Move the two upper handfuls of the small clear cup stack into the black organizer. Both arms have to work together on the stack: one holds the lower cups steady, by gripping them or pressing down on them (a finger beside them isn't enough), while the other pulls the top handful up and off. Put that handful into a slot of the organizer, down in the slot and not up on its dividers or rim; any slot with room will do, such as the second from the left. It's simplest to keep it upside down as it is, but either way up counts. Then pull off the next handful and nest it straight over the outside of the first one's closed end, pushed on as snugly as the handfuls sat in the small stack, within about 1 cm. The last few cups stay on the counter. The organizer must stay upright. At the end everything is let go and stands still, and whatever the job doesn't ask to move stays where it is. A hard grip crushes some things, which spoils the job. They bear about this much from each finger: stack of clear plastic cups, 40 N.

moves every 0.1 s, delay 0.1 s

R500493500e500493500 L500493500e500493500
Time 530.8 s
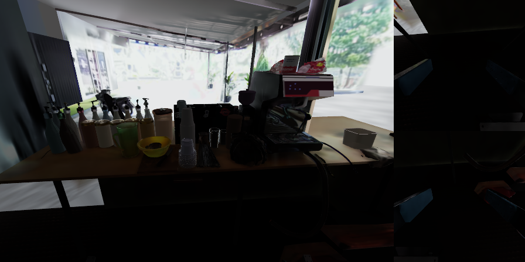C520 R607698376499566575600501500094e610646247 L398699373499567574600502499094e393646245 E500521

R500488499e501486499 L498488497e499486499
R500484498e501482499 L498485497e499482499
R500484499e501482499 L498484498e500482499
R500484499e501482500 L498484499e500482499
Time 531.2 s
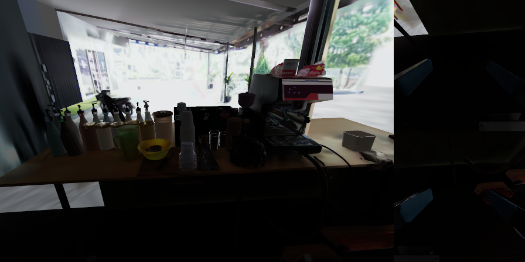C521 R607699374500566575600501500094e610647244 L398699372499567575600502499094e393648243 E500521

R500484499e501482499 L499484499e499483500
R500484499e501483500 L499484498e499483499
R500484499e501482499 L498484498e500483499
R501484499e501482499 L498484498e500482499
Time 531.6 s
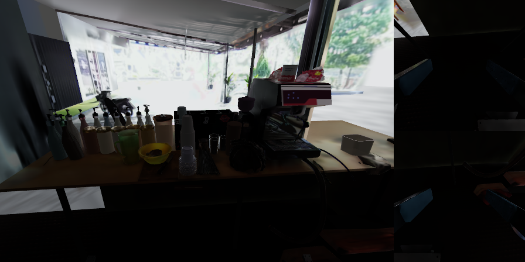C521 R607696373499566575600501500094e610644244 L398696371499567575600502500094e393644242 E500521

R501484499e501482500 L498483498e499482499
R500484499e501482499 L499484499e499482499
R500483499e501482500 L499484499e500482500
R500484499e501483499 L499483498e500483499
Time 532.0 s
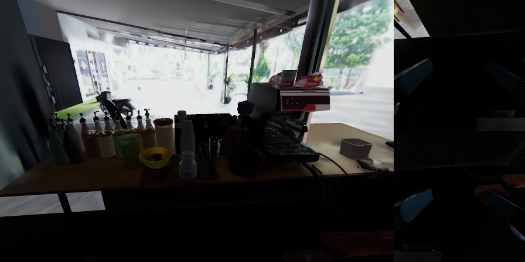C521 R610699377499566575600501501094e614647248 L401699372498567575600502501094e397647244 E500521

R500483499e500483500 L499484498e499483499
R500483499e500482500 L498484498e499482499
R500483499e501482500 L498484498e500482499
R500483500e501482500 L499484498e500482499
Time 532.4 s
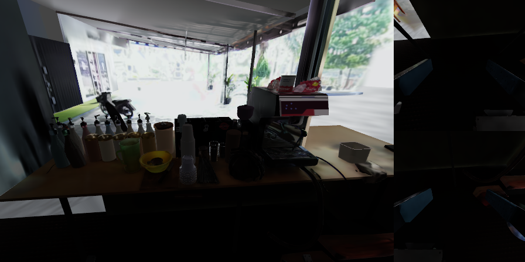C521 R605703376500566575600501499094e606651247 L396703376500567575600502498094e389651248 E500521

R500484500e501483500 L499484498e499483499
R500483499e500483500 L498484499e499483500
R500483499e500482499 L498484499e500482499
R500483500e501482500 L499484498e500482499
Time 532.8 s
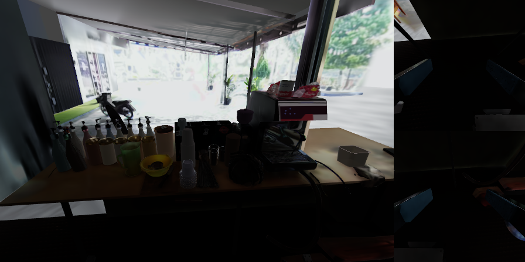C520 R607695374500566575600501500094e610643245 L398695372500567575600502499094e392643244 E500521

R500484499e501482500 L499484498e499482499
R500483499e500482500 L498484498e499482499
R500483499e500482500 L498484498e500482499
R500483500e501483500 L499484499e500483499
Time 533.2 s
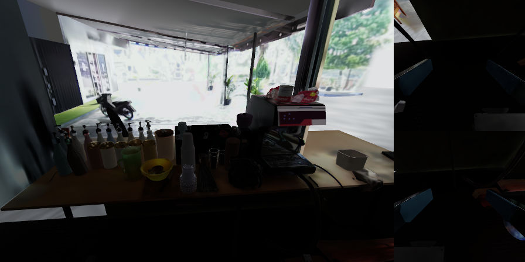C521 R608699375500566575600501500094e611647245 L400699372499567575600502499094e394647244 E500521

R500483500e501483500 L499484499e499483500
R500483500e500482500 L499484498e499482499
R500484499e500482499 L499484498e500482499
R500484499e501482499 L498484498e500483499
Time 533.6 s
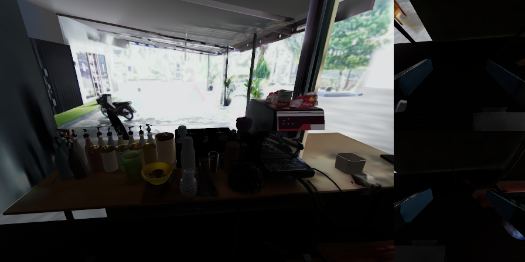C520 R610693373500566575600501500094e613641244 L402693371499567575600502499094e396641242 E500521

R501483499e501483500 L498484498e499483499
R501485499e501485500 L499486498e499485499
R500493499e501491500 L499493499e500491500
Re500497500 L498499499e500497500
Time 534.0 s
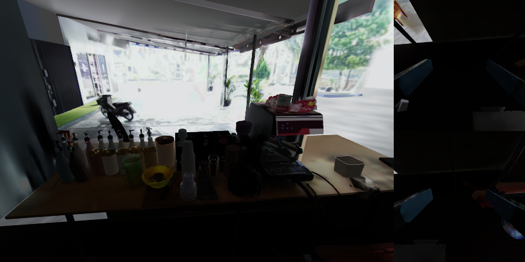C521 R604703369500566575600501500094e607652240 L395704368500567575600502499094e390652240 E500521

Re500499500 L498501498e499499499
Re500499500 L499501498e499499499
Re501499500 L499501498e500499499
L498501498
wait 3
E350636
E350636
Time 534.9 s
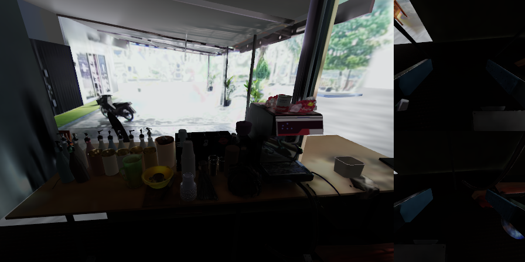C521 R604704369500566575600501499094e607652240 L395704368500567574600502499094e390652240 E496524

E396590
E466525
hold
hold
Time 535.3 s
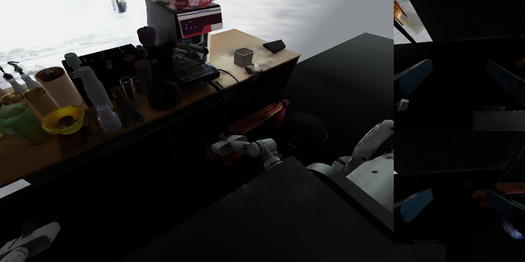C548 R526695403463566565587501549094e592643292 L345695299463567565587502548094e404643184 E470548

R497496501 L513497506501503500500
R493492501499501500500 L526494512503507500500
R489488501497503499500 L542491518505512499500
R486484502497503499500 L555488522506515499500
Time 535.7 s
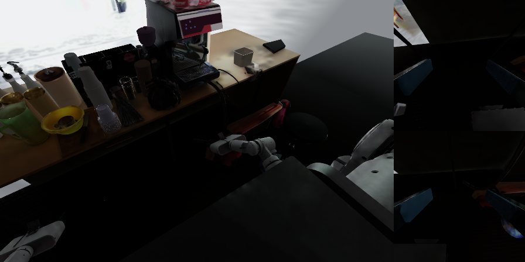C548 R524693403464568564588501548094e589643293 L353694302468565569591500542094e404643183 E470548

R485482501498503499500 L560487521506516499500
R486482499497503499500 L561487520506516499500
R486482497497503499500 L561485517507516499500
R486481496497503499500 L561484515507516498500
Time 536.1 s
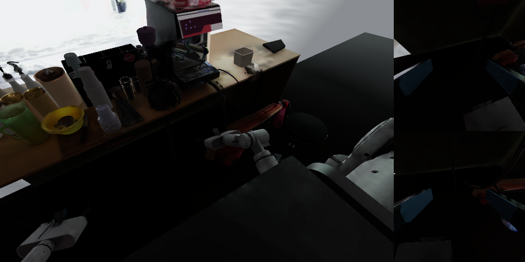C548 R518686403468571563590501544094e578643295 L379688311487558581598496519094e404643180 E470548

R486481495497503499500 L560484513506516499500
R487481494497503499500 L562482512507516499500
R487480493498503499500 L562482509507516499500
R487480491497503499500 L561482507506516499500e483497504
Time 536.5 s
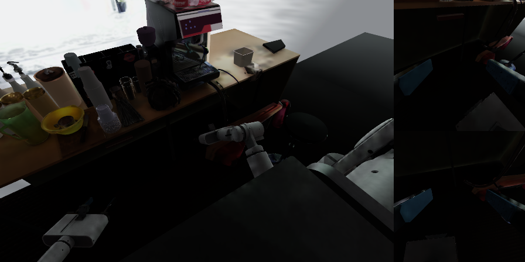C548 R512677401473575561592502538094e566640296 L410679317512548587599493490094e400643179 E470548

R489481489497503499500 L562480505506516499500e481497507
R488479487497503499500 L562479503507516499500
R489479485497503499500 L562479500507516499500
R489479485497503499500e488494506 L561479499507516499500
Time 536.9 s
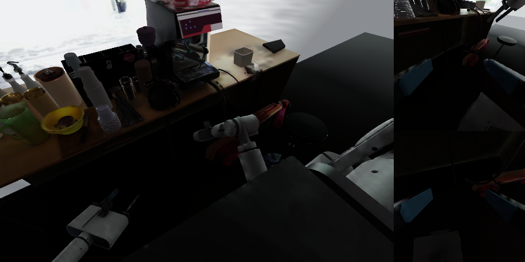C548 R508669396477578559594502535094e559638297 L433671318531540586595494469094e394642182 E470548

R489479484497503499500e517498533 L560478496507516499500
R489478483498502499500 L560477494506516499500
R493478483498502498500 L559476493506516499500
R494477482498502497500 L560475491507516499500
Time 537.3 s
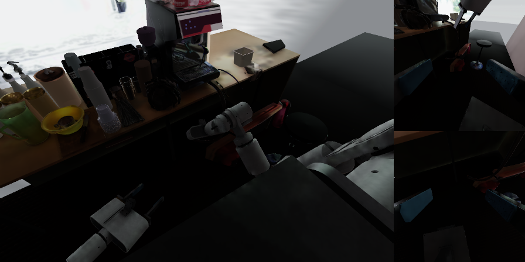C548 R502660388480581556596504529094e564635311 L460662316552531580584496446094e390641189 E470548

R494481485 L547481492505512500500
R495485490499501499500e503483529 L533486494504508500500
R498491496 L516492497502504499500
R499497499 L504498499
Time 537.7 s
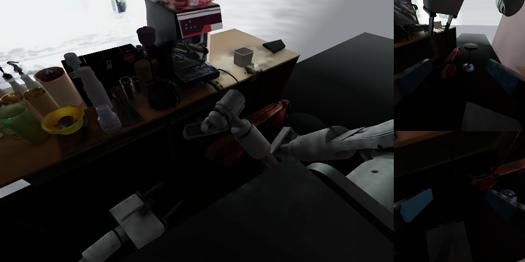C548 R501653382483582555596502527094e568628328 L478655313564526572575500433094e389640197 E470548

Le504501498
hold
R496498499500499501500e500499501
R485492495500498504500e496496504
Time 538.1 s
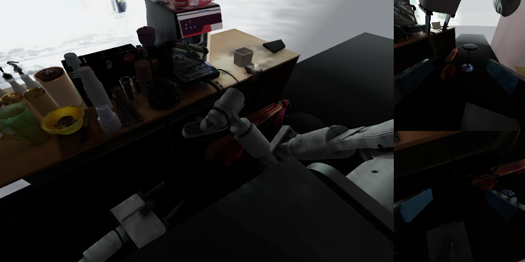C548 R500653382483582554596502527094e567626329 L478655313565525572574500433094e390641197 E470548

R471485488499496506500e491490510
R458477481498494508500e485484515
R450470473497493511500e481479518
R446464465496491511500e479473521
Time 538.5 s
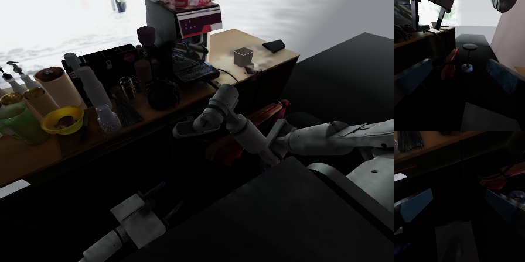C548 R486646375471581551594513533094e563622333 L478655313565525572574500433094e390641197 E470548

R446462457495490510500e476466523
R450461450494490509500e475461524
R459463444494489506500e475455523
R470468443494490503500e476451521
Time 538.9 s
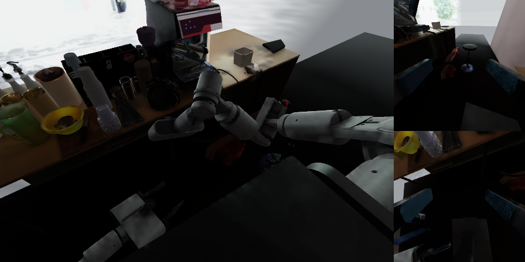C548 R464630355453580538585530543094e553607343 L478655313565525572574500433094e390641197 E470548

R482474444494491500500e477446519
R495480448495494496500e479442516
R507487456496497493500e480439512
R517491465498500491500e484437508
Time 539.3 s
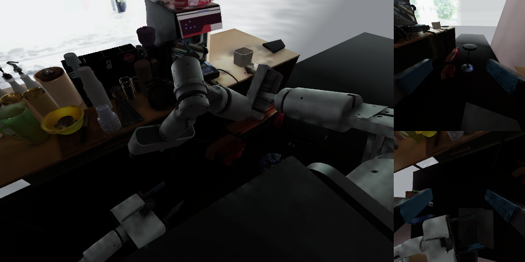C548 R458621331451584525581533548094e544584350 L478655313565525572574500433094e390641197 E470548

R526495476499504489500e486438503
R532497487501507488500e490439499
R536497496503510488500e493441496
R536494504504512489500e495445492
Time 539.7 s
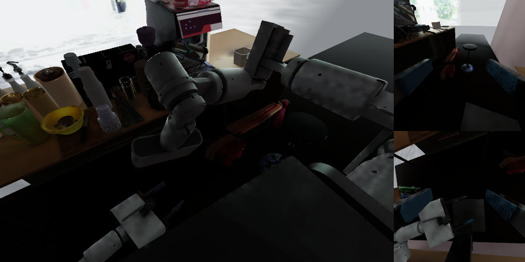C548 R470620322468591527589519540094e539558351 L478655313565525572574500433094e390641197 E470548

R535493509505513491500e498450490
R533492511505514492500e499455489
R528490511505513494500e500462489
R523490510505511496500e501471490
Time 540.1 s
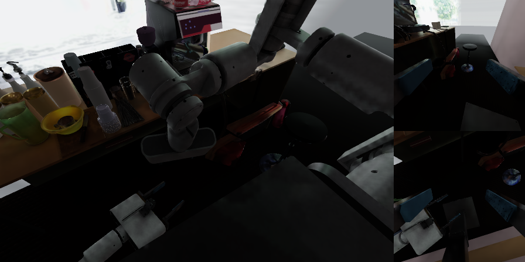C548 R485618325487592537598505521094e538538347 L478655313565525572574500433094e390641197 E470548

R517493508504508497500e501479492
R509496504502505498500e500488495
R503498502e500496498
hold
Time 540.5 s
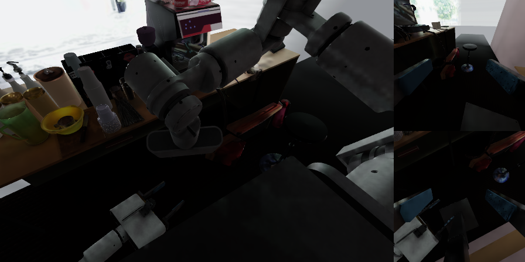C548 R491616328495591542599500511094e537530345 L478655313565525572574500433094e390641197 E470548

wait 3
B505499504
B510498507
B514497510
B517496511
B518495512
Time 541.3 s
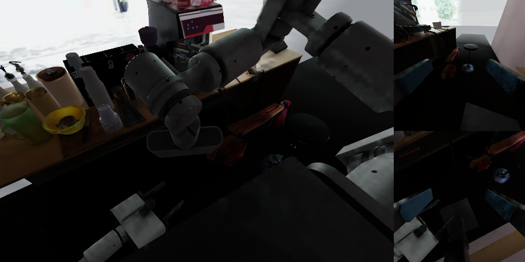C548 R491616329495590542599500511094e537530345 L478655313565525572574500433094e390641197 E470548

B518495512
B518494512
B518495512
B519495512
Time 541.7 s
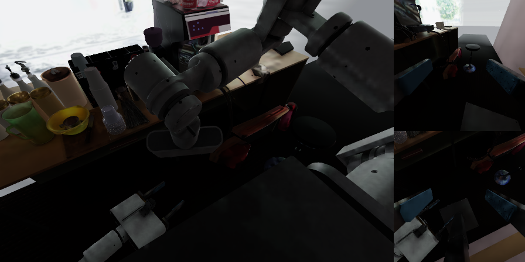C548 R491612328495590542599500511094e538527345 L479652313565525572574500433094e391637196 E470548

B519495512
B519495511
B518494512
B518494512
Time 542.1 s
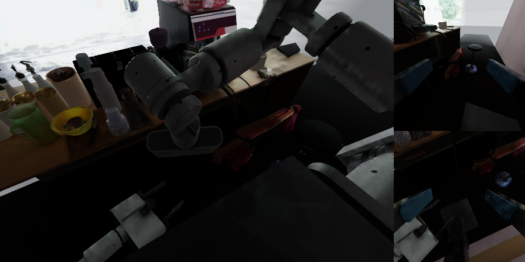C548 R491613329495590542599500512094e537527346 L478653313564525573575500434094e391638196 E470548

B518495512
B518495512
B518495512
B518495512
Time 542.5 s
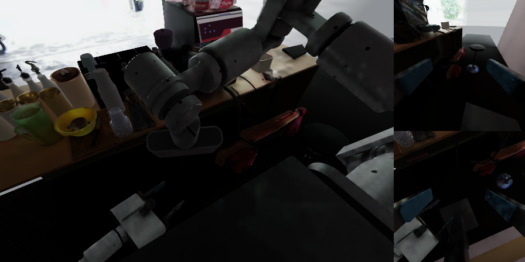C548 R491614329495590542599500511094e538528346 L478653314565525572574500433094e390639198 E470548

B518495512
B518495512
B518495512
B518495512
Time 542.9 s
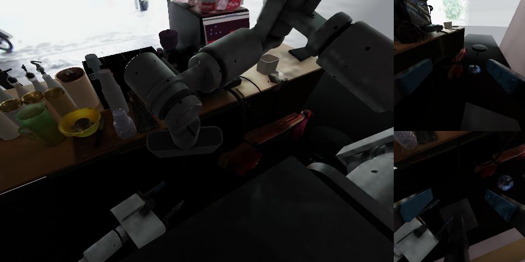C548 R492616333495590542599500512094e538531350 L479656317564525573575500434094e393641200 E470548

B518495511
B518495512
B518494512
B518494512
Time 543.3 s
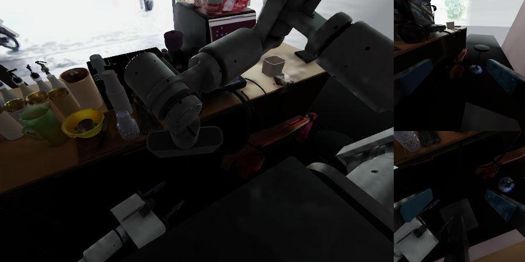C547 R491614329495590542599500512094e537528346 L479653313564525573575500434094e392639196 E470548

B518494512
B519495512
B518495512
B518495512
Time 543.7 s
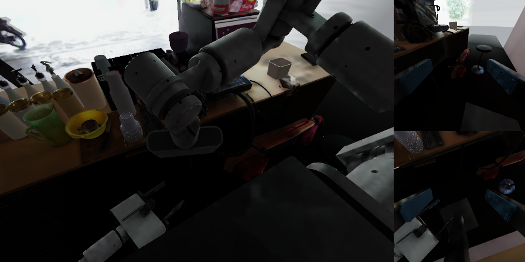C548 R487615328495590542599500512094e533530345 L474655312564525572575500434094e387640196 E470548

B518495512
B518495512
B518495512
B518495512
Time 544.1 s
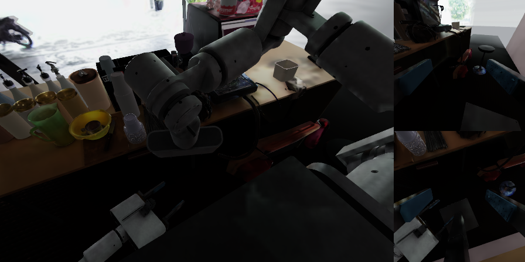C548 R492613330495590542599500512094e538528346 L479653314564525572575500433094e391638198 E470548

B518495512
B518495512
B518495512
B518494512
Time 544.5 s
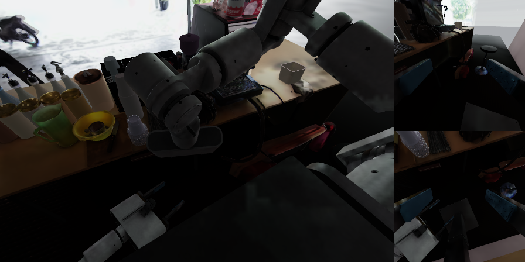C548 R490614331495590542599500512094e536528348 L477654315564525572575500434094e390639198 E470548

B518494512
B518494512
B518495512
B518495512
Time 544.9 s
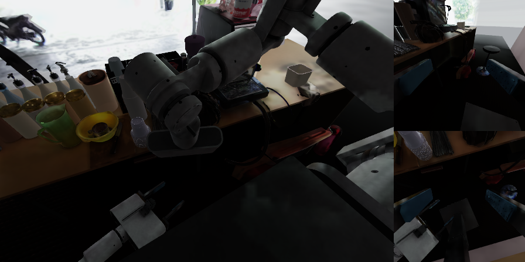C548 R495618329495590542599500512094e541532346 L483657314564525573575500434094e396643196 E470548

B518495512
B518495512
B518495512
B518495511
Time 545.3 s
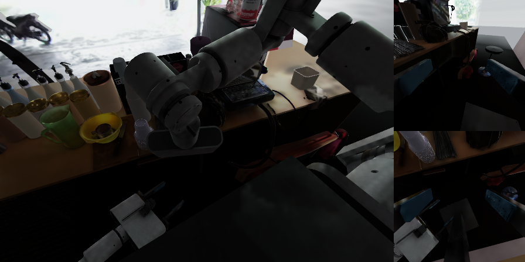C547 R490612331495590542599500513094e537527348 L478652315564525573575500434094e391637198 E470548

B518495512
B518495511
B518495512
B519495512
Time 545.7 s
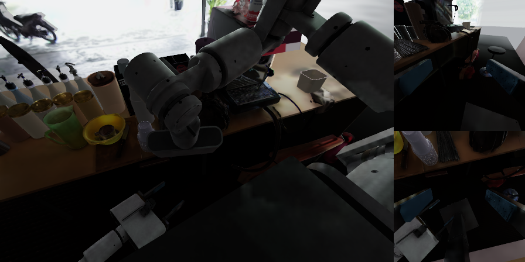C548 R492613327495590542599500512094e539527344 L480653311564525572575500434094e392638195 E470548

B519495512
B519495512
B518496512
B518496512
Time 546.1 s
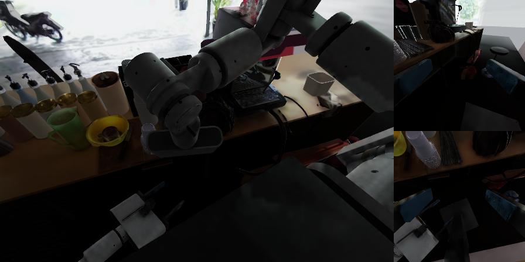C547 R492610332495590542599500511094e538524348 L479649316565525572574500433094e391635200 E470548

B518496512
B518496512
B519497512
B519497512
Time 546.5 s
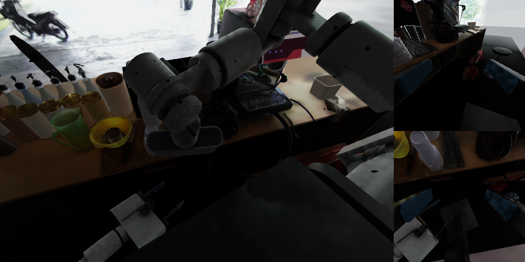C548 R490613330495590542599500512094e536527347 L477653315564525572575500434094e390638198 E470548

B519497512
B519497512
B518497512
B518497512
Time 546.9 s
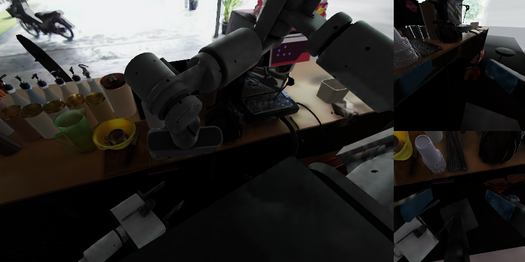C549 R489615330495590542599500512094e535530347 L476655314564525573575500434094e390640197 E470548

B518497512
B519497512
B519497511
B519497512
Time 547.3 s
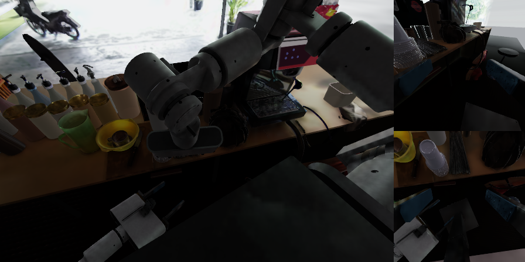C548 R491612329495590542599500512094e537527346 L478652314564525572575500434094e391637197 E470548

B519497512
B518497512
B518497512
B518497512
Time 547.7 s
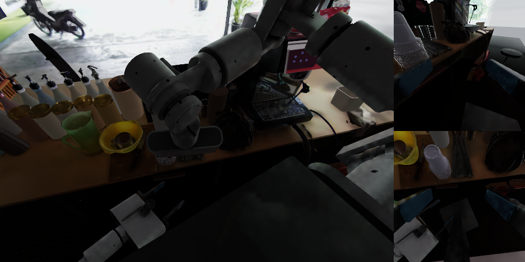C548 R491612329495590542599500511094e537527345 L478652313565525572574500433094e389637197 E470548

B519497512
B519497512
B519497512
B519497512
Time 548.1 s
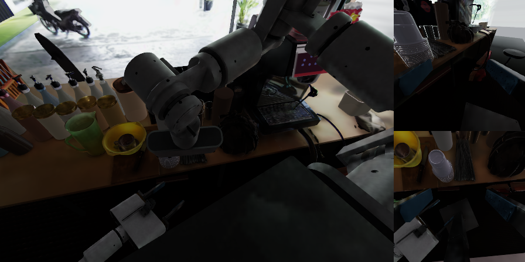C548 R488615329495590542599500512094e534529345 L476654313564525573575500434094e389640196 E470548

B519497512
B519497512
B519497512
B519497512
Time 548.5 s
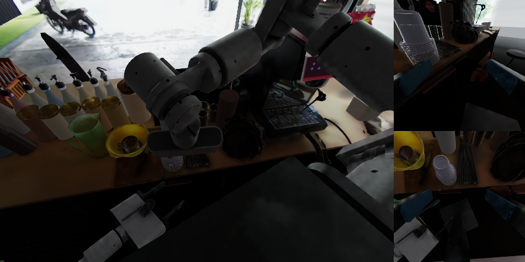C547 R491612333495590542599500512094e537526350 L478652317564525572575500434094e391637200 E470548

B518497511
B518497512
B518497512
B519497512
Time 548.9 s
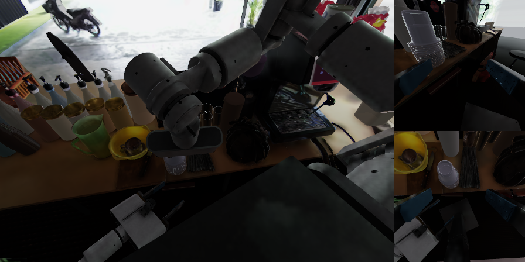C548 R492614329495590542599500512094e538528346 L479653313564525572575500433094e392639197 E470548

B519496512
B519496512
B519496512
B519497512
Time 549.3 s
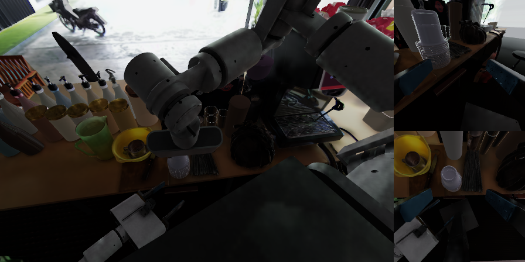C548 R490613329496590542599500510094e536528345 L477653313565525571574500433094e387638198 E470548

B519497512
B519497512
B519497512
B518497512
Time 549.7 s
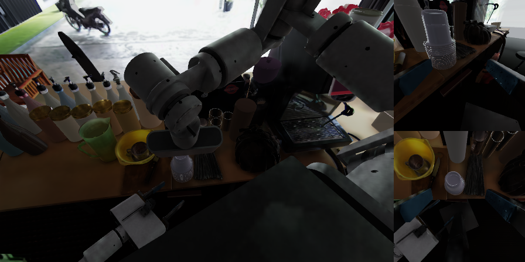C548 R495611327495590542599500512094e541525344 L482650311564525572575500434094e395636195 E470548

B518497511
B518497512
B519497512
B519497512
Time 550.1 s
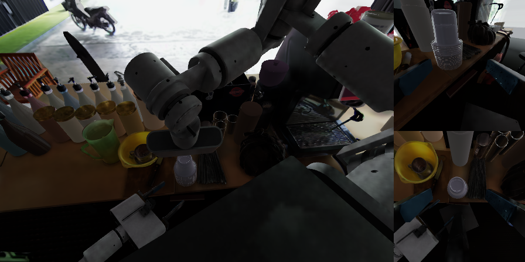C548 R489614329495590542599500512094e535528346 L476653314564525572575500433094e388639197 E470548

B514498509
B509499505
hold
hold
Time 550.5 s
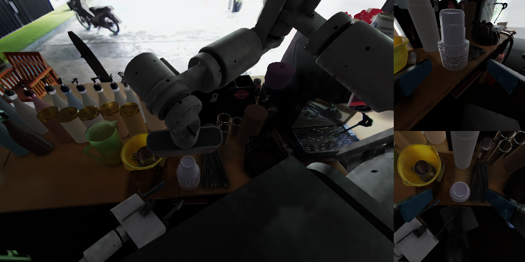C548 R493614329495590542599500512094e539528345 L480654313564525572575500434094e392639197 E470548

hold
hold
R500504501 L502503505
R500508502 L504506511499500501500
R500513504 L507510518498500503500
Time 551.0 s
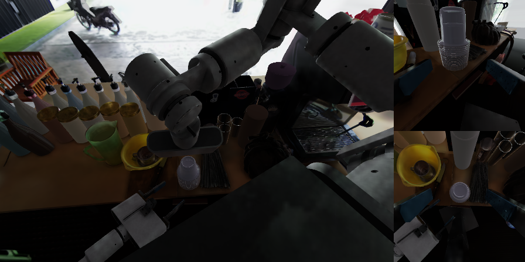C548 R493615329495590542599500512094e539529346 L481654315564526572575500434094e393639198 E470548

R500517506 L510513523498500503500
R500518506500500500495 L511511522
R500518506500500500495 L511508519499500501500e522501515
R500518505500500500493 L510505515e523502509
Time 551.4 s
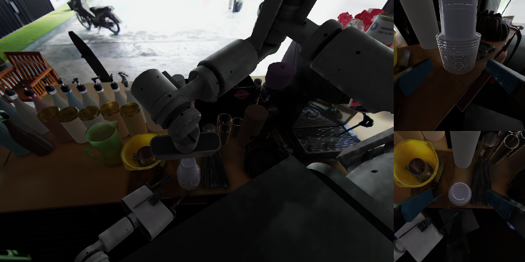C548 R493622332495590542599500512092e539533347 L484660324563530572575502434094e398639207 E470548

R500518505500499500493 L509503512
R500514505500499500494 L510501511
R500511503 L509501511
R500505502 L507500508e516501504
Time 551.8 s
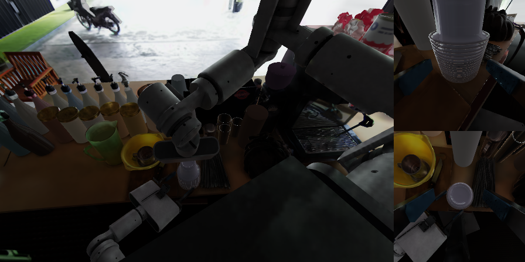C548 R493629334495590542599500512085e539537349 L489662329563531571575501433094e405639211 E470548

R500501500 L506500506e516501501
L504500503499500499495
L500500500500500500495
L500500500500500500493
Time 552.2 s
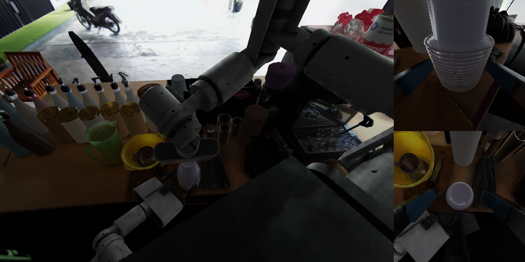C548 R493630334495590542599500512084e539538349 L491661331563530571575501433092e409639212 E470548

L500499500500500500493
L500499500500500500493
L500500500500500500495
L500500500500500500495
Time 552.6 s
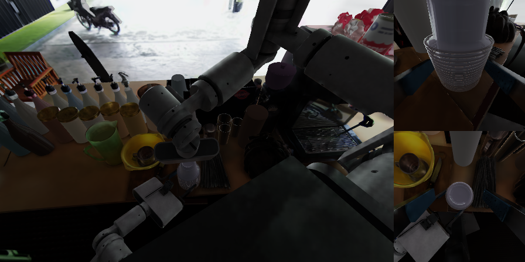C548 R493630334495590542599500512084e539538349 L491661331563530571575501433089e409639212 E470548

L500500500500500500507
hold
hold
hold
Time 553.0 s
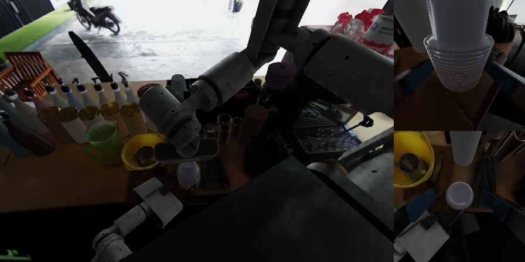C548 R493630334495590542599500512084e539538349 L491661331563530571575501433089e409639212 E470548

R500503500
R500506500
R500511501499501500495
R500514501499501500495
R501515501500500500494
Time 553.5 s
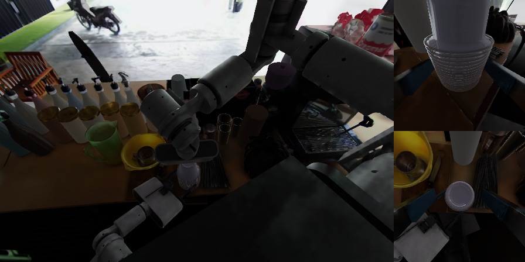C548 R493633334495591542599500512082e538540349 L491661331563530571575501433089e409639212 E470548

R501515500500500500495
R500512500
R500508500
R500504500500500500495
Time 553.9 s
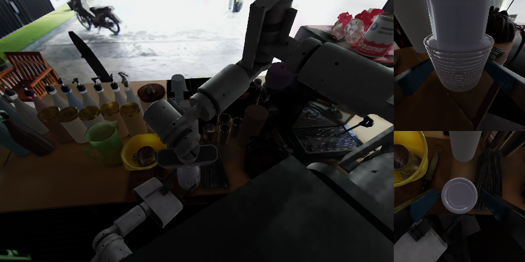C548 R493639335495591542599500512078e538544350 L491661331563530571575501433089e409639212 E470548

R500501500500500500495
R500500500500500500493
R500500500500500500493
R500500500500500500493
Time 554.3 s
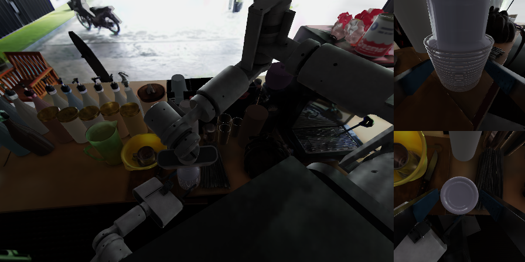C548 R493640335495591542599500512071e538545350 L491661331563530571575501433089e409639212 E470548

R500500500500500500493
R500499500500500500493
R500499500500500500493
R500500500500500500495
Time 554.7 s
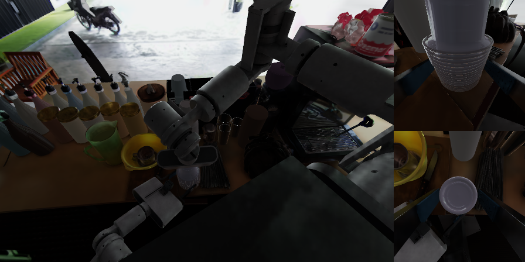C548 R493640335495591542599500512065e538545350 L491661331563530571575501433089e409639212 E470548

R500500500500500500495
R500500500500500500507
hold
hold
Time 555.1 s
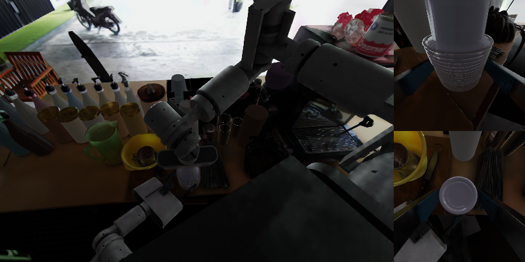C548 R493640335495591542599500512065e538544350 L491661331563530571575501433089e409639212 E470548

hold
R500493500
R500486500
R500477500
R500469501
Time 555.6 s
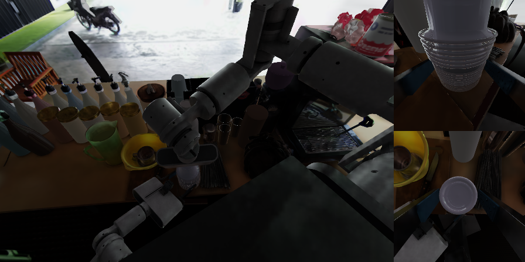C548 R493636334495591542599500512065e538542349 L491661331563530571575501433089e410639212 E470548

R499460501 Le509502496
R500454500 Le511502495
R500448500
R499443501
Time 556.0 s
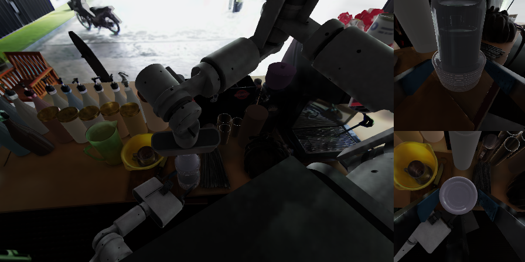C548 R493618334495591542599500512065e542531348 L491661331563530571575501434089e411639211 E470548

R500442502
R500443503
R503451512 L500500500500500500514
R505460520 L500500500500500500505e510501496
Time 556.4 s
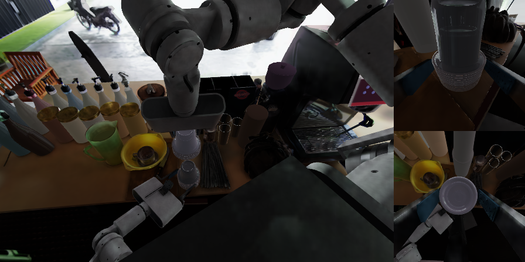C548 R493594336495591542599500512065e548519346 L490661331563530571575501434090e412639211 E470548

R508471529 Le510501496
R510480536
R512489545
R514495551
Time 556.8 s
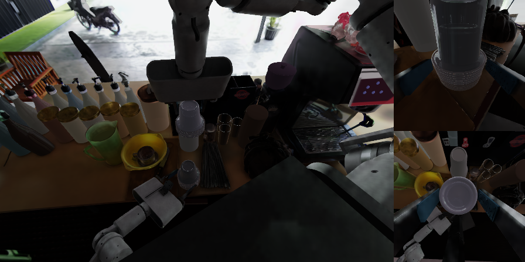C548 R497582352495591542599500513065e560515350 L490662331563531571575501434093e414640210 E470548

R515497554 L500502500
R516499556 L500504500
R516500557 L499504500
R516500556 L499504500e506501497
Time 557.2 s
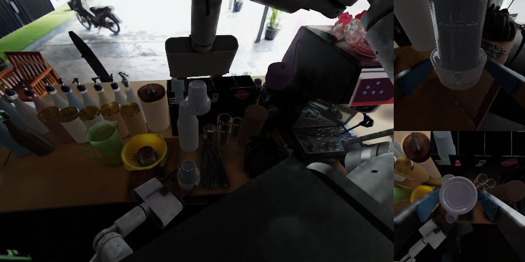C548 R503581373495591542599500513065e571518355 L491662331563530571575501434093e414640210 E470548

R514500550 L500502500e508501497
R512500544 L500500499
R509500530
R505500518
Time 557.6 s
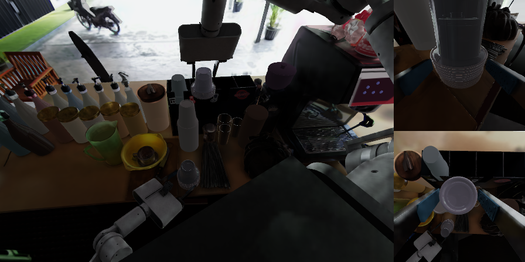C548 R508581393495590542599500512065e578521358 L490663331563530572575501434093e415640209 E470548

R502500508
hold
hold
hold
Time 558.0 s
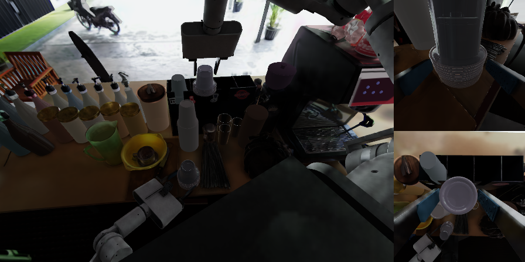C548 R509581396495591542599500511065e579522359 L490664331563530571575501434093e415640209 E470548

R500501510
R499501520
R499502532
R499504542501501500500
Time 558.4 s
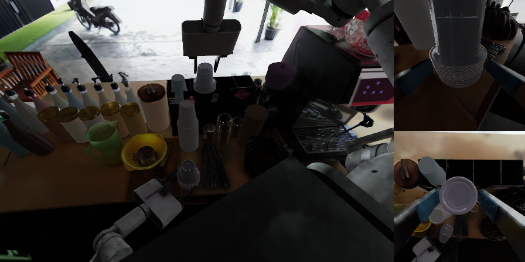C548 R509582405495591542599500512065e577524359 L490664331563531571575501434093e415640209 E470548

R498504544
R498504543
R499509529
R499514515
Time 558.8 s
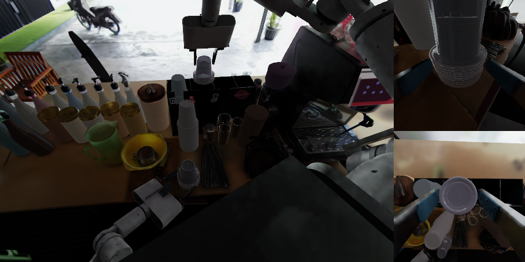C548 R509584422496590543599499510065e573527360 L490664331563531571575501434093e415640209 E470548

R500512506
R500509501
R500505500
hold
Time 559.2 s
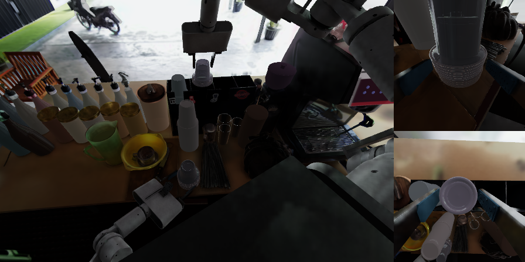C548 R507588423495590543599500511065e571529361 L490664331563531571575501434093e415640209 E470548

hold
hold
R499505502
R498511503
R499514502
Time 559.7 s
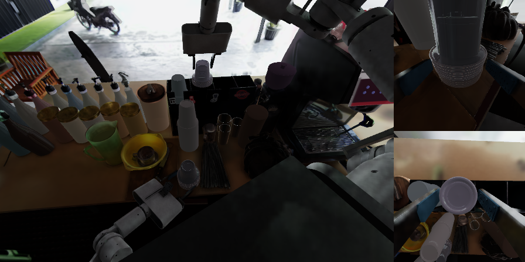C548 R507590424495590543599500512065e572530361 L490664331563531571575501434093e415640209 E470548

R500515500
R500519500502500500500
R500522501505500500500
R501523501506500500500
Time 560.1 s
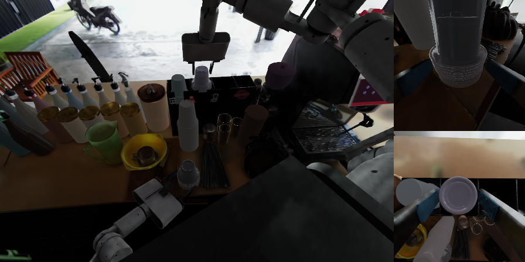C548 R507597424495589545599500511065e573533363 L490664331563531571575501434093e415640209 E470548

R501524500505500500500
R501522501504499500500
R500520501
R500519500
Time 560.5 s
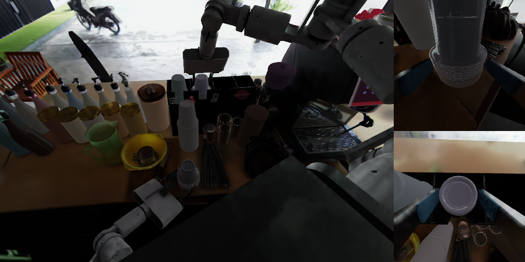C548 R507607424495586551599499512065e576538364 L490664331563531571575501434093e415640209 E470548

R500518500
R501518500
R500518500
R500514500
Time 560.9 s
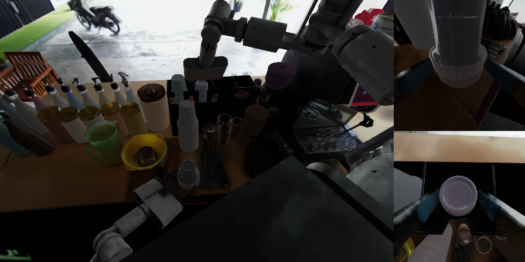C548 R507615424495586551599499512065e577542365 L490664331563531571575501434093e415640209 E470548

R500510500
R500505500
hold
hold
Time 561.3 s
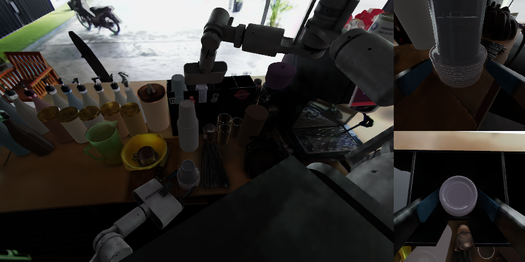C548 R507619425495586551599499512065e577544366 L490664331563531571575501434093e415640209 E470548

hold
R500500500501500500514
R500500500501500500511
hold
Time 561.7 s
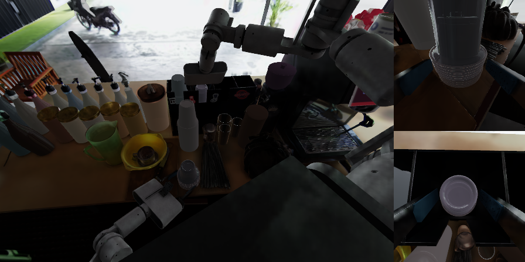C548 R507619424495585552599499512075e577544366 L490664331563531571575501434093e415640209 E470548

hold
hold
hold
R500484500
R500469500
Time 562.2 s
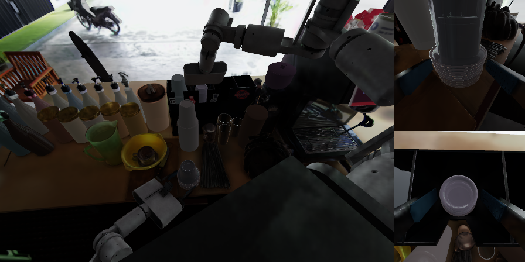C548 R507618424495585552599499512077e577543365 L490664331563531571575501434093e415640209 E470548

R500460500
R500457500
R498455493
R497454486
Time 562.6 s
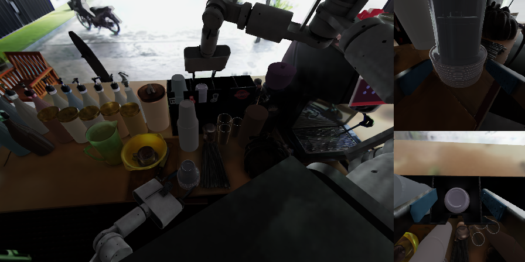C548 R508602424496585552599499511077e577535364 L490664331563531571575501434093e415640209 E470548

R493471466499500500500
R490489448498500500500
R488496439498499500500
R488499436498500500500
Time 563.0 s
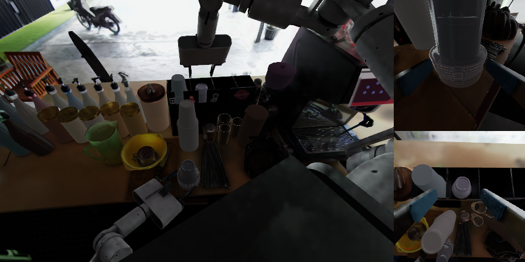C548 R505592407495586550599499511077e575527361 L490664331563531571575501434093e415640209 E470548

R488500435498500499500
R488500435498499499500
R487500435498499500505
R487500435498499500505
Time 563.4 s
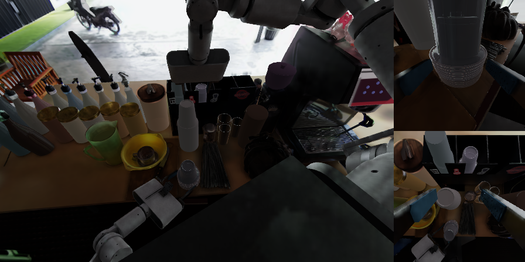C548 R500592379496588547600499510078e568523357 L490664331563531571575501434093e415640209 E470548

R488502435498499500500
R488504437498499499500
R490513446498499499500
R492522454
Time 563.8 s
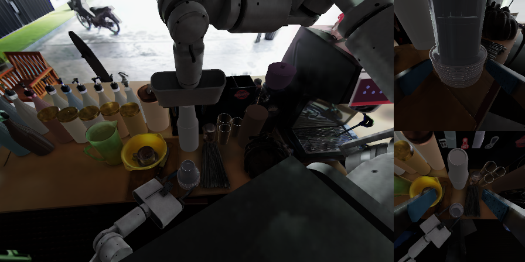C548 R494593352495589544599500510081e555521352 L490664331563531571575501434093e415640209 E470548

R495534466
R497543476
R499553483
R500560489
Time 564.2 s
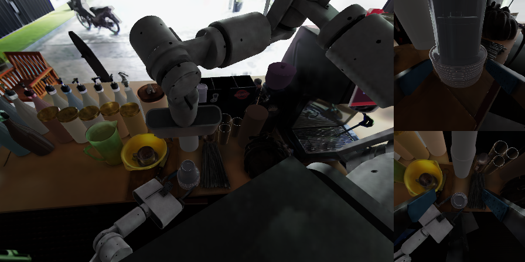C548 R492609338495590544599500510081e544527349 L490664331563531571575501434093e415640209 E470548

R501558492
R501554493
R501541496
R500530499
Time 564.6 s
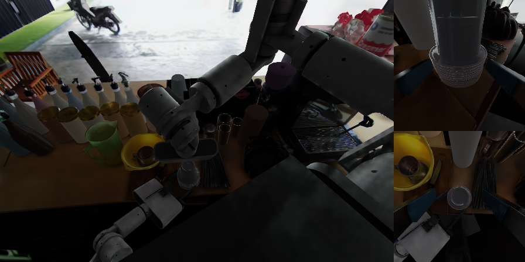C548 R493633335495590543599500511081e538540349 L490664331563531571575501434093e415640209 E470548

R500515500
R500503499
hold
hold
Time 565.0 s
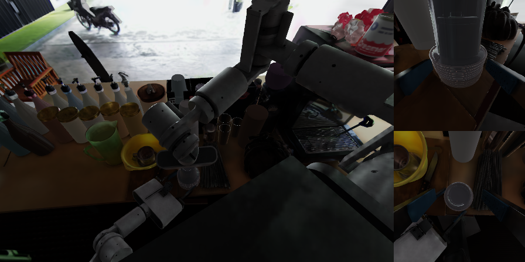C548 R493639335496590543599499511081e537545349 L490664331563531571575501434093e415640209 E470548

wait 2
R500503500499500500500
R500506500
R500509500
R500512500
R500513500499500500495
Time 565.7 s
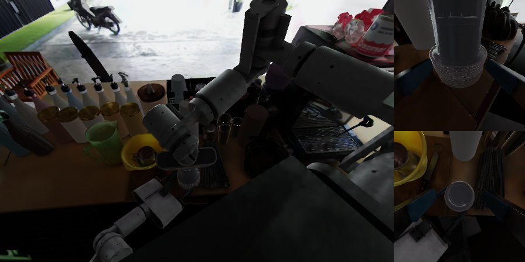C548 R492641335495590543599500511081e537547349 L490664331563531571575501434093e415640209 E470548

R499513500499500500495
R499510500499500500495
R500507500e501512502
R500504500500500500493e501509502
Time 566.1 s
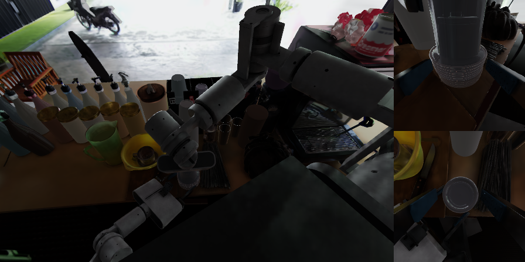C548 R492646335495591542599500511077e536550350 L490664331563531571575501434093e415640209 E470548

R500501500500500500495
R500499500500500500493
R500500500500500500493
R500500500500500500493
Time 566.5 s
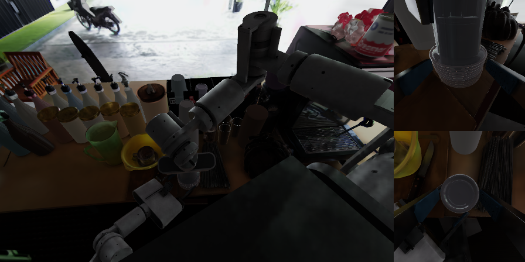C548 R492648334495591541599500511069e537553350 L490664331563531571575501434093e415640209 E470548

R500500500500500500493
R500500500500500500493
R500500500500500500495
R500499500500500500495
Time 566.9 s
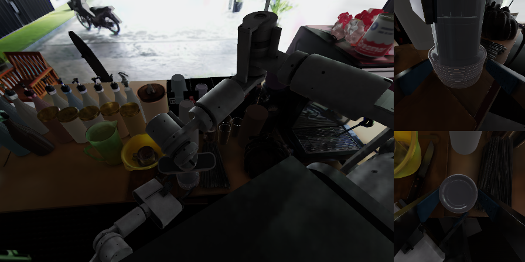C548 R492648334496591541599500511065e537553350 L490664331563531571575501434093e415640209 E470548

R500499500500500500507
hold
hold
hold
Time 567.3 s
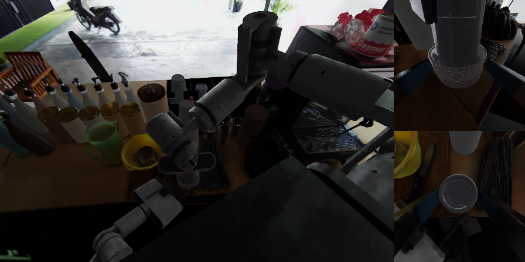C548 R492648334496591541599500511065e537552350 L490664331563531571575501434093e415640209 E470548

R500495500
R500489500
R500487500
R500488500501500500500
R500490500 L500500500500500500495
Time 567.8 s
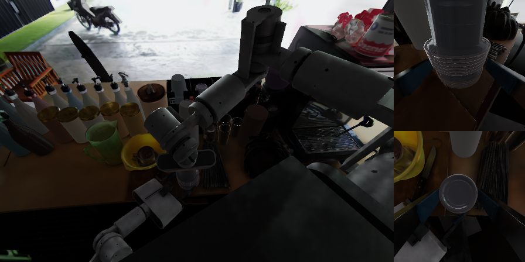C548 R492643334495591542599500511065e537550350 L490664331563530571575501434093e415640209 E470548

R500491500 L500500500500500500495
R500491500 L500500501500500500493
R500491500 L500500500500500500493
R500484500 L500499500500500500493
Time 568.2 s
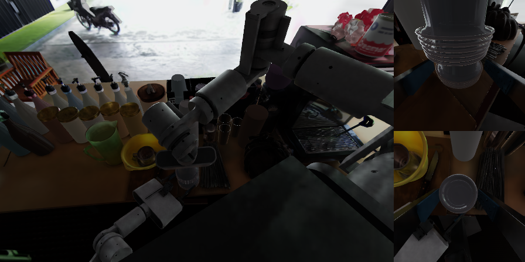C548 R492639334495590542599500511065e537547350 L490664331563530571575501434085e415640209 E470548

R500477500e503491501 L500500500500500500494
R500476501e504489501 L500500500500500500495
R500476500 L500500500500500500495
R500459500 L500500500500500500507
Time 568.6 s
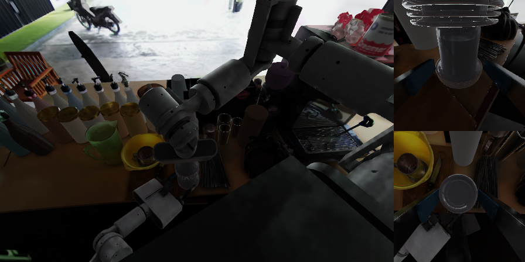C548 R492630334495591542599500511065e539542350 L490664331563530571575501434084e416640209 E470548

R500443500 Le506500499
R500438501 L500500500500500500514e506500499
R500437501 L501500500500500499510
R502443506 L500499500500500500505
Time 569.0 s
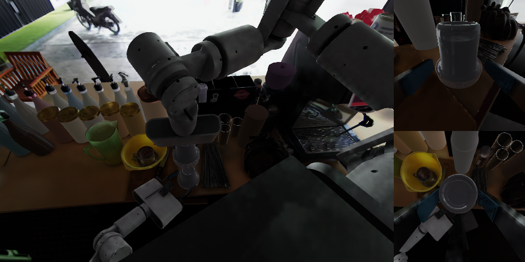C548 R492607334496590542599500511065e543529348 L490663331563530572575501434091e417640209 E470548

R503449511
R504459521
R507468530
R510479540 L498496498
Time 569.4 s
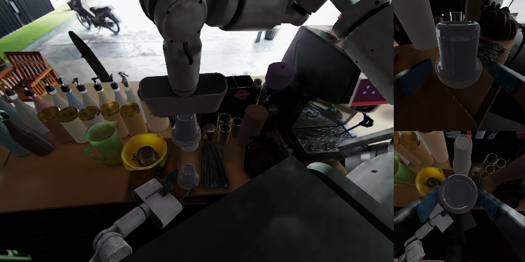C548 R494585343496591542599499512065e552519349 L490664331563530571575501434094e417640208 E470548

R511488548 L496491496
R513495555 L491490490
R514499559 L487490486
R515500560 L484492483
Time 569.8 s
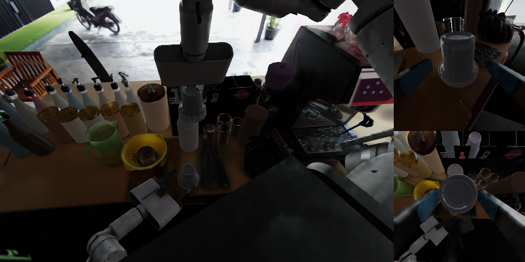C548 R498581363495590543599500512065e563519354 L488659328563530571575501433094e416641206 E470548

R515500560 L483493481
R515500560 L482493480
R515500560 L482493480
R515500560 L490497489
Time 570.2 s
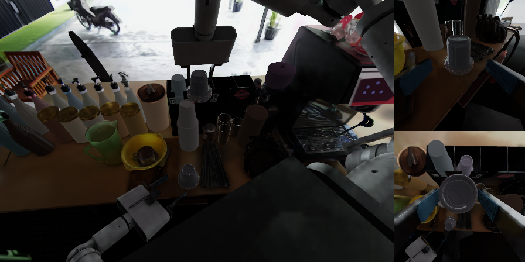C548 R504581389495590542599500512065e573523359 L481656320563530571575501433094e410642199 E470548

R514500560 L498500497
R507502553
R501504547
R498507538 Le507501498
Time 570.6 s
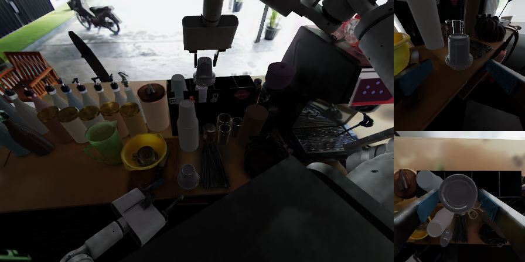C548 R509582414496590542599500511065e575526360 L479656318563530571575501433094e408642196 E470548

R498510531 Le508501498
R498514516
R499517504
R500509500
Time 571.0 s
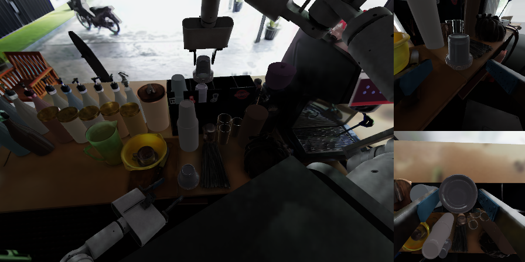C548 R507587424495590543599500511065e570530361 L479656318563531571575501434094e410642195 E470548

hold
hold
hold
hold
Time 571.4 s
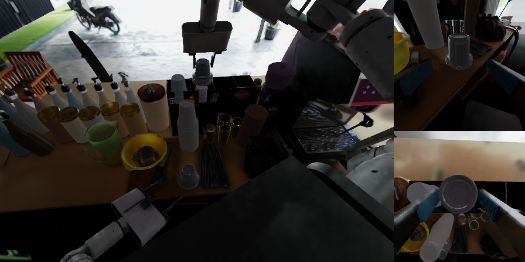C548 R508589424496591542599499511065e571531361 L479656318563531571575501434094e410642195 E470548

hold
R498505499
R496511497
R497512498
R500514500
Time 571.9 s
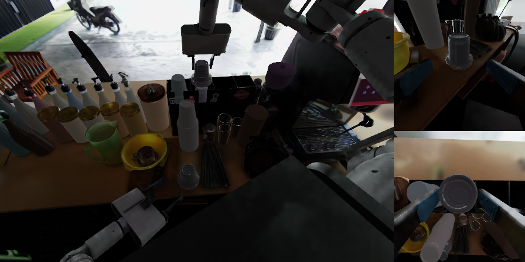C548 R506591423495590543599500511065e571532362 L479656318563531571575501434094e410642195 E470548

R500517501502500500500
R500520501503500500500
R500521501504500500500
R500521500504500500500
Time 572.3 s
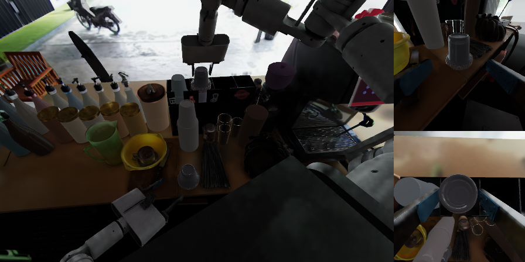C548 R506599424495589545599500511065e573536363 L479656318563531571575501434094e410642195 E470548

R501520501504500500500
R500520501504500501500
R500515501
R501511501
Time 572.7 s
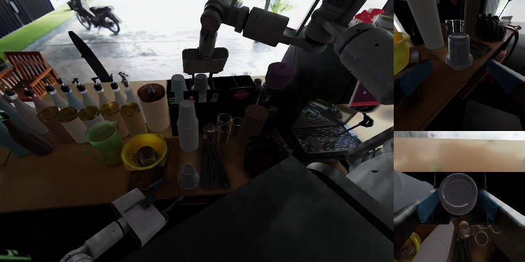C548 R506608424494586550599500511065e576540365 L479656318563531571575501434094e410642195 E470548

R500510500
R500510500
R500505500
hold
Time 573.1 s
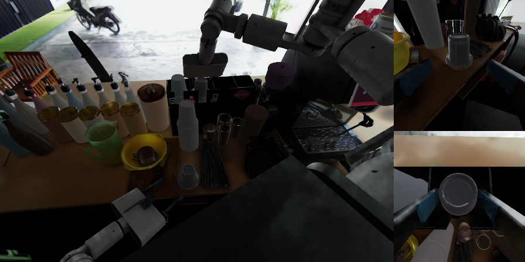C548 R506611424494586550599500511065e576542365 L479656318563531571575501434094e410642195 E470548

hold
hold
R500500500500500500514
R500499500500500500511
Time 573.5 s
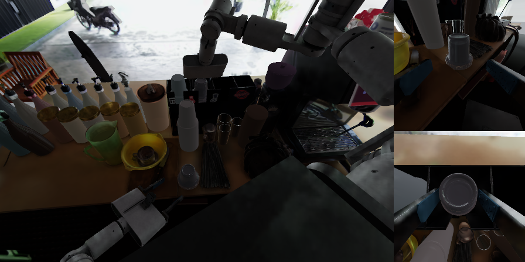C548 R506612424494586550599500511069e576542365 L479656318563531571575501434094e410642195 E470548

hold
hold
hold
hold
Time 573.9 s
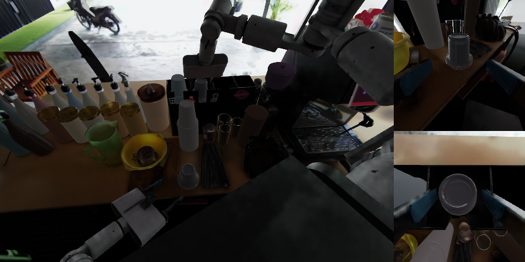C548 R506612424494586550599500511077e576542365 L479656318563531571575501434094e410642195 E470548

R500487500
R500473500
R499464500
R499461500
R500461495
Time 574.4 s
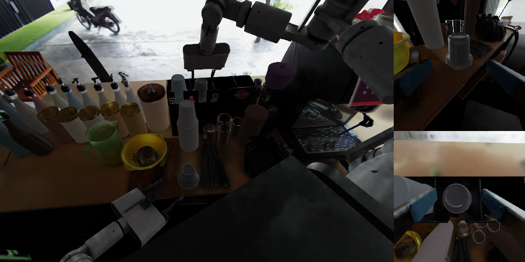C548 R507601425495586551599499510077e576537364 L479656318563531571575501434094e410642195 E470548

R501463490499500500500
R502473476497500499500
R503483464497500499500
R504488459497499500500
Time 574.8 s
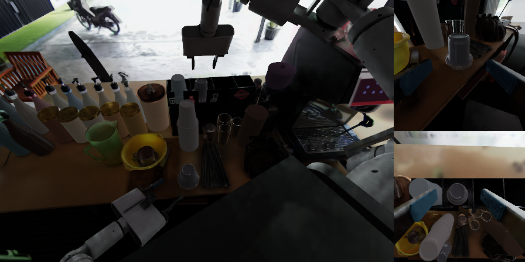C548 R508587417496587549599499510077e576529362 L479656318563531571575501434094e410642195 E470548

R505489457496499500500
R506490456496499499500
R505490456496500499500
R503494476
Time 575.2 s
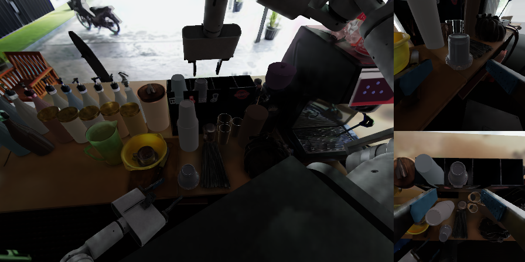C548 R510583398496590543599499511077e579525360 L479656318563531571575501434094e410642195 E470548

R501498496
hold
hold
hold
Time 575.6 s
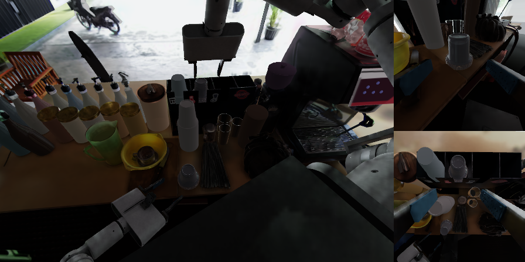C548 R510582394496591542599499511077e579523360 L479656318563531571575501434094e410642195 E470548

hold
hold
hold
hold
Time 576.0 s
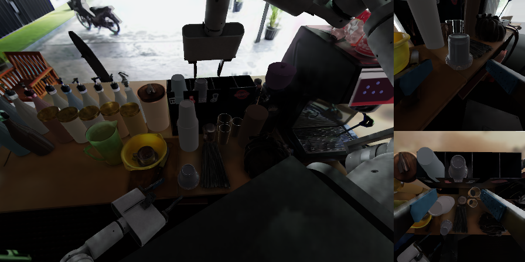C548 R510582394496591542599499511077e579523360 L479656318563531571575501434094e410642195 E470548

hold
hold
hold
hold
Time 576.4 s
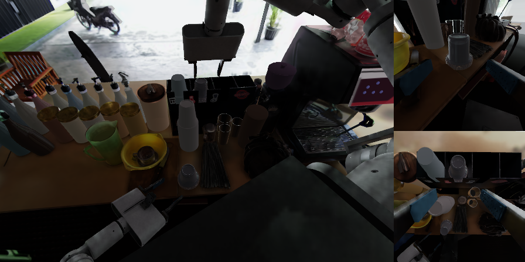C548 R510582394496591542599499511077e579523360 L479656318563531571575501434094e410642195 E470548

hold
hold
hold
hold
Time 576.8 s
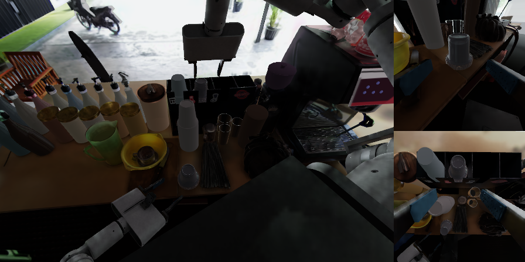C548 R510582394496591542599499511077e579523360 L479656318563531571575501434094e410642195 E470548

done
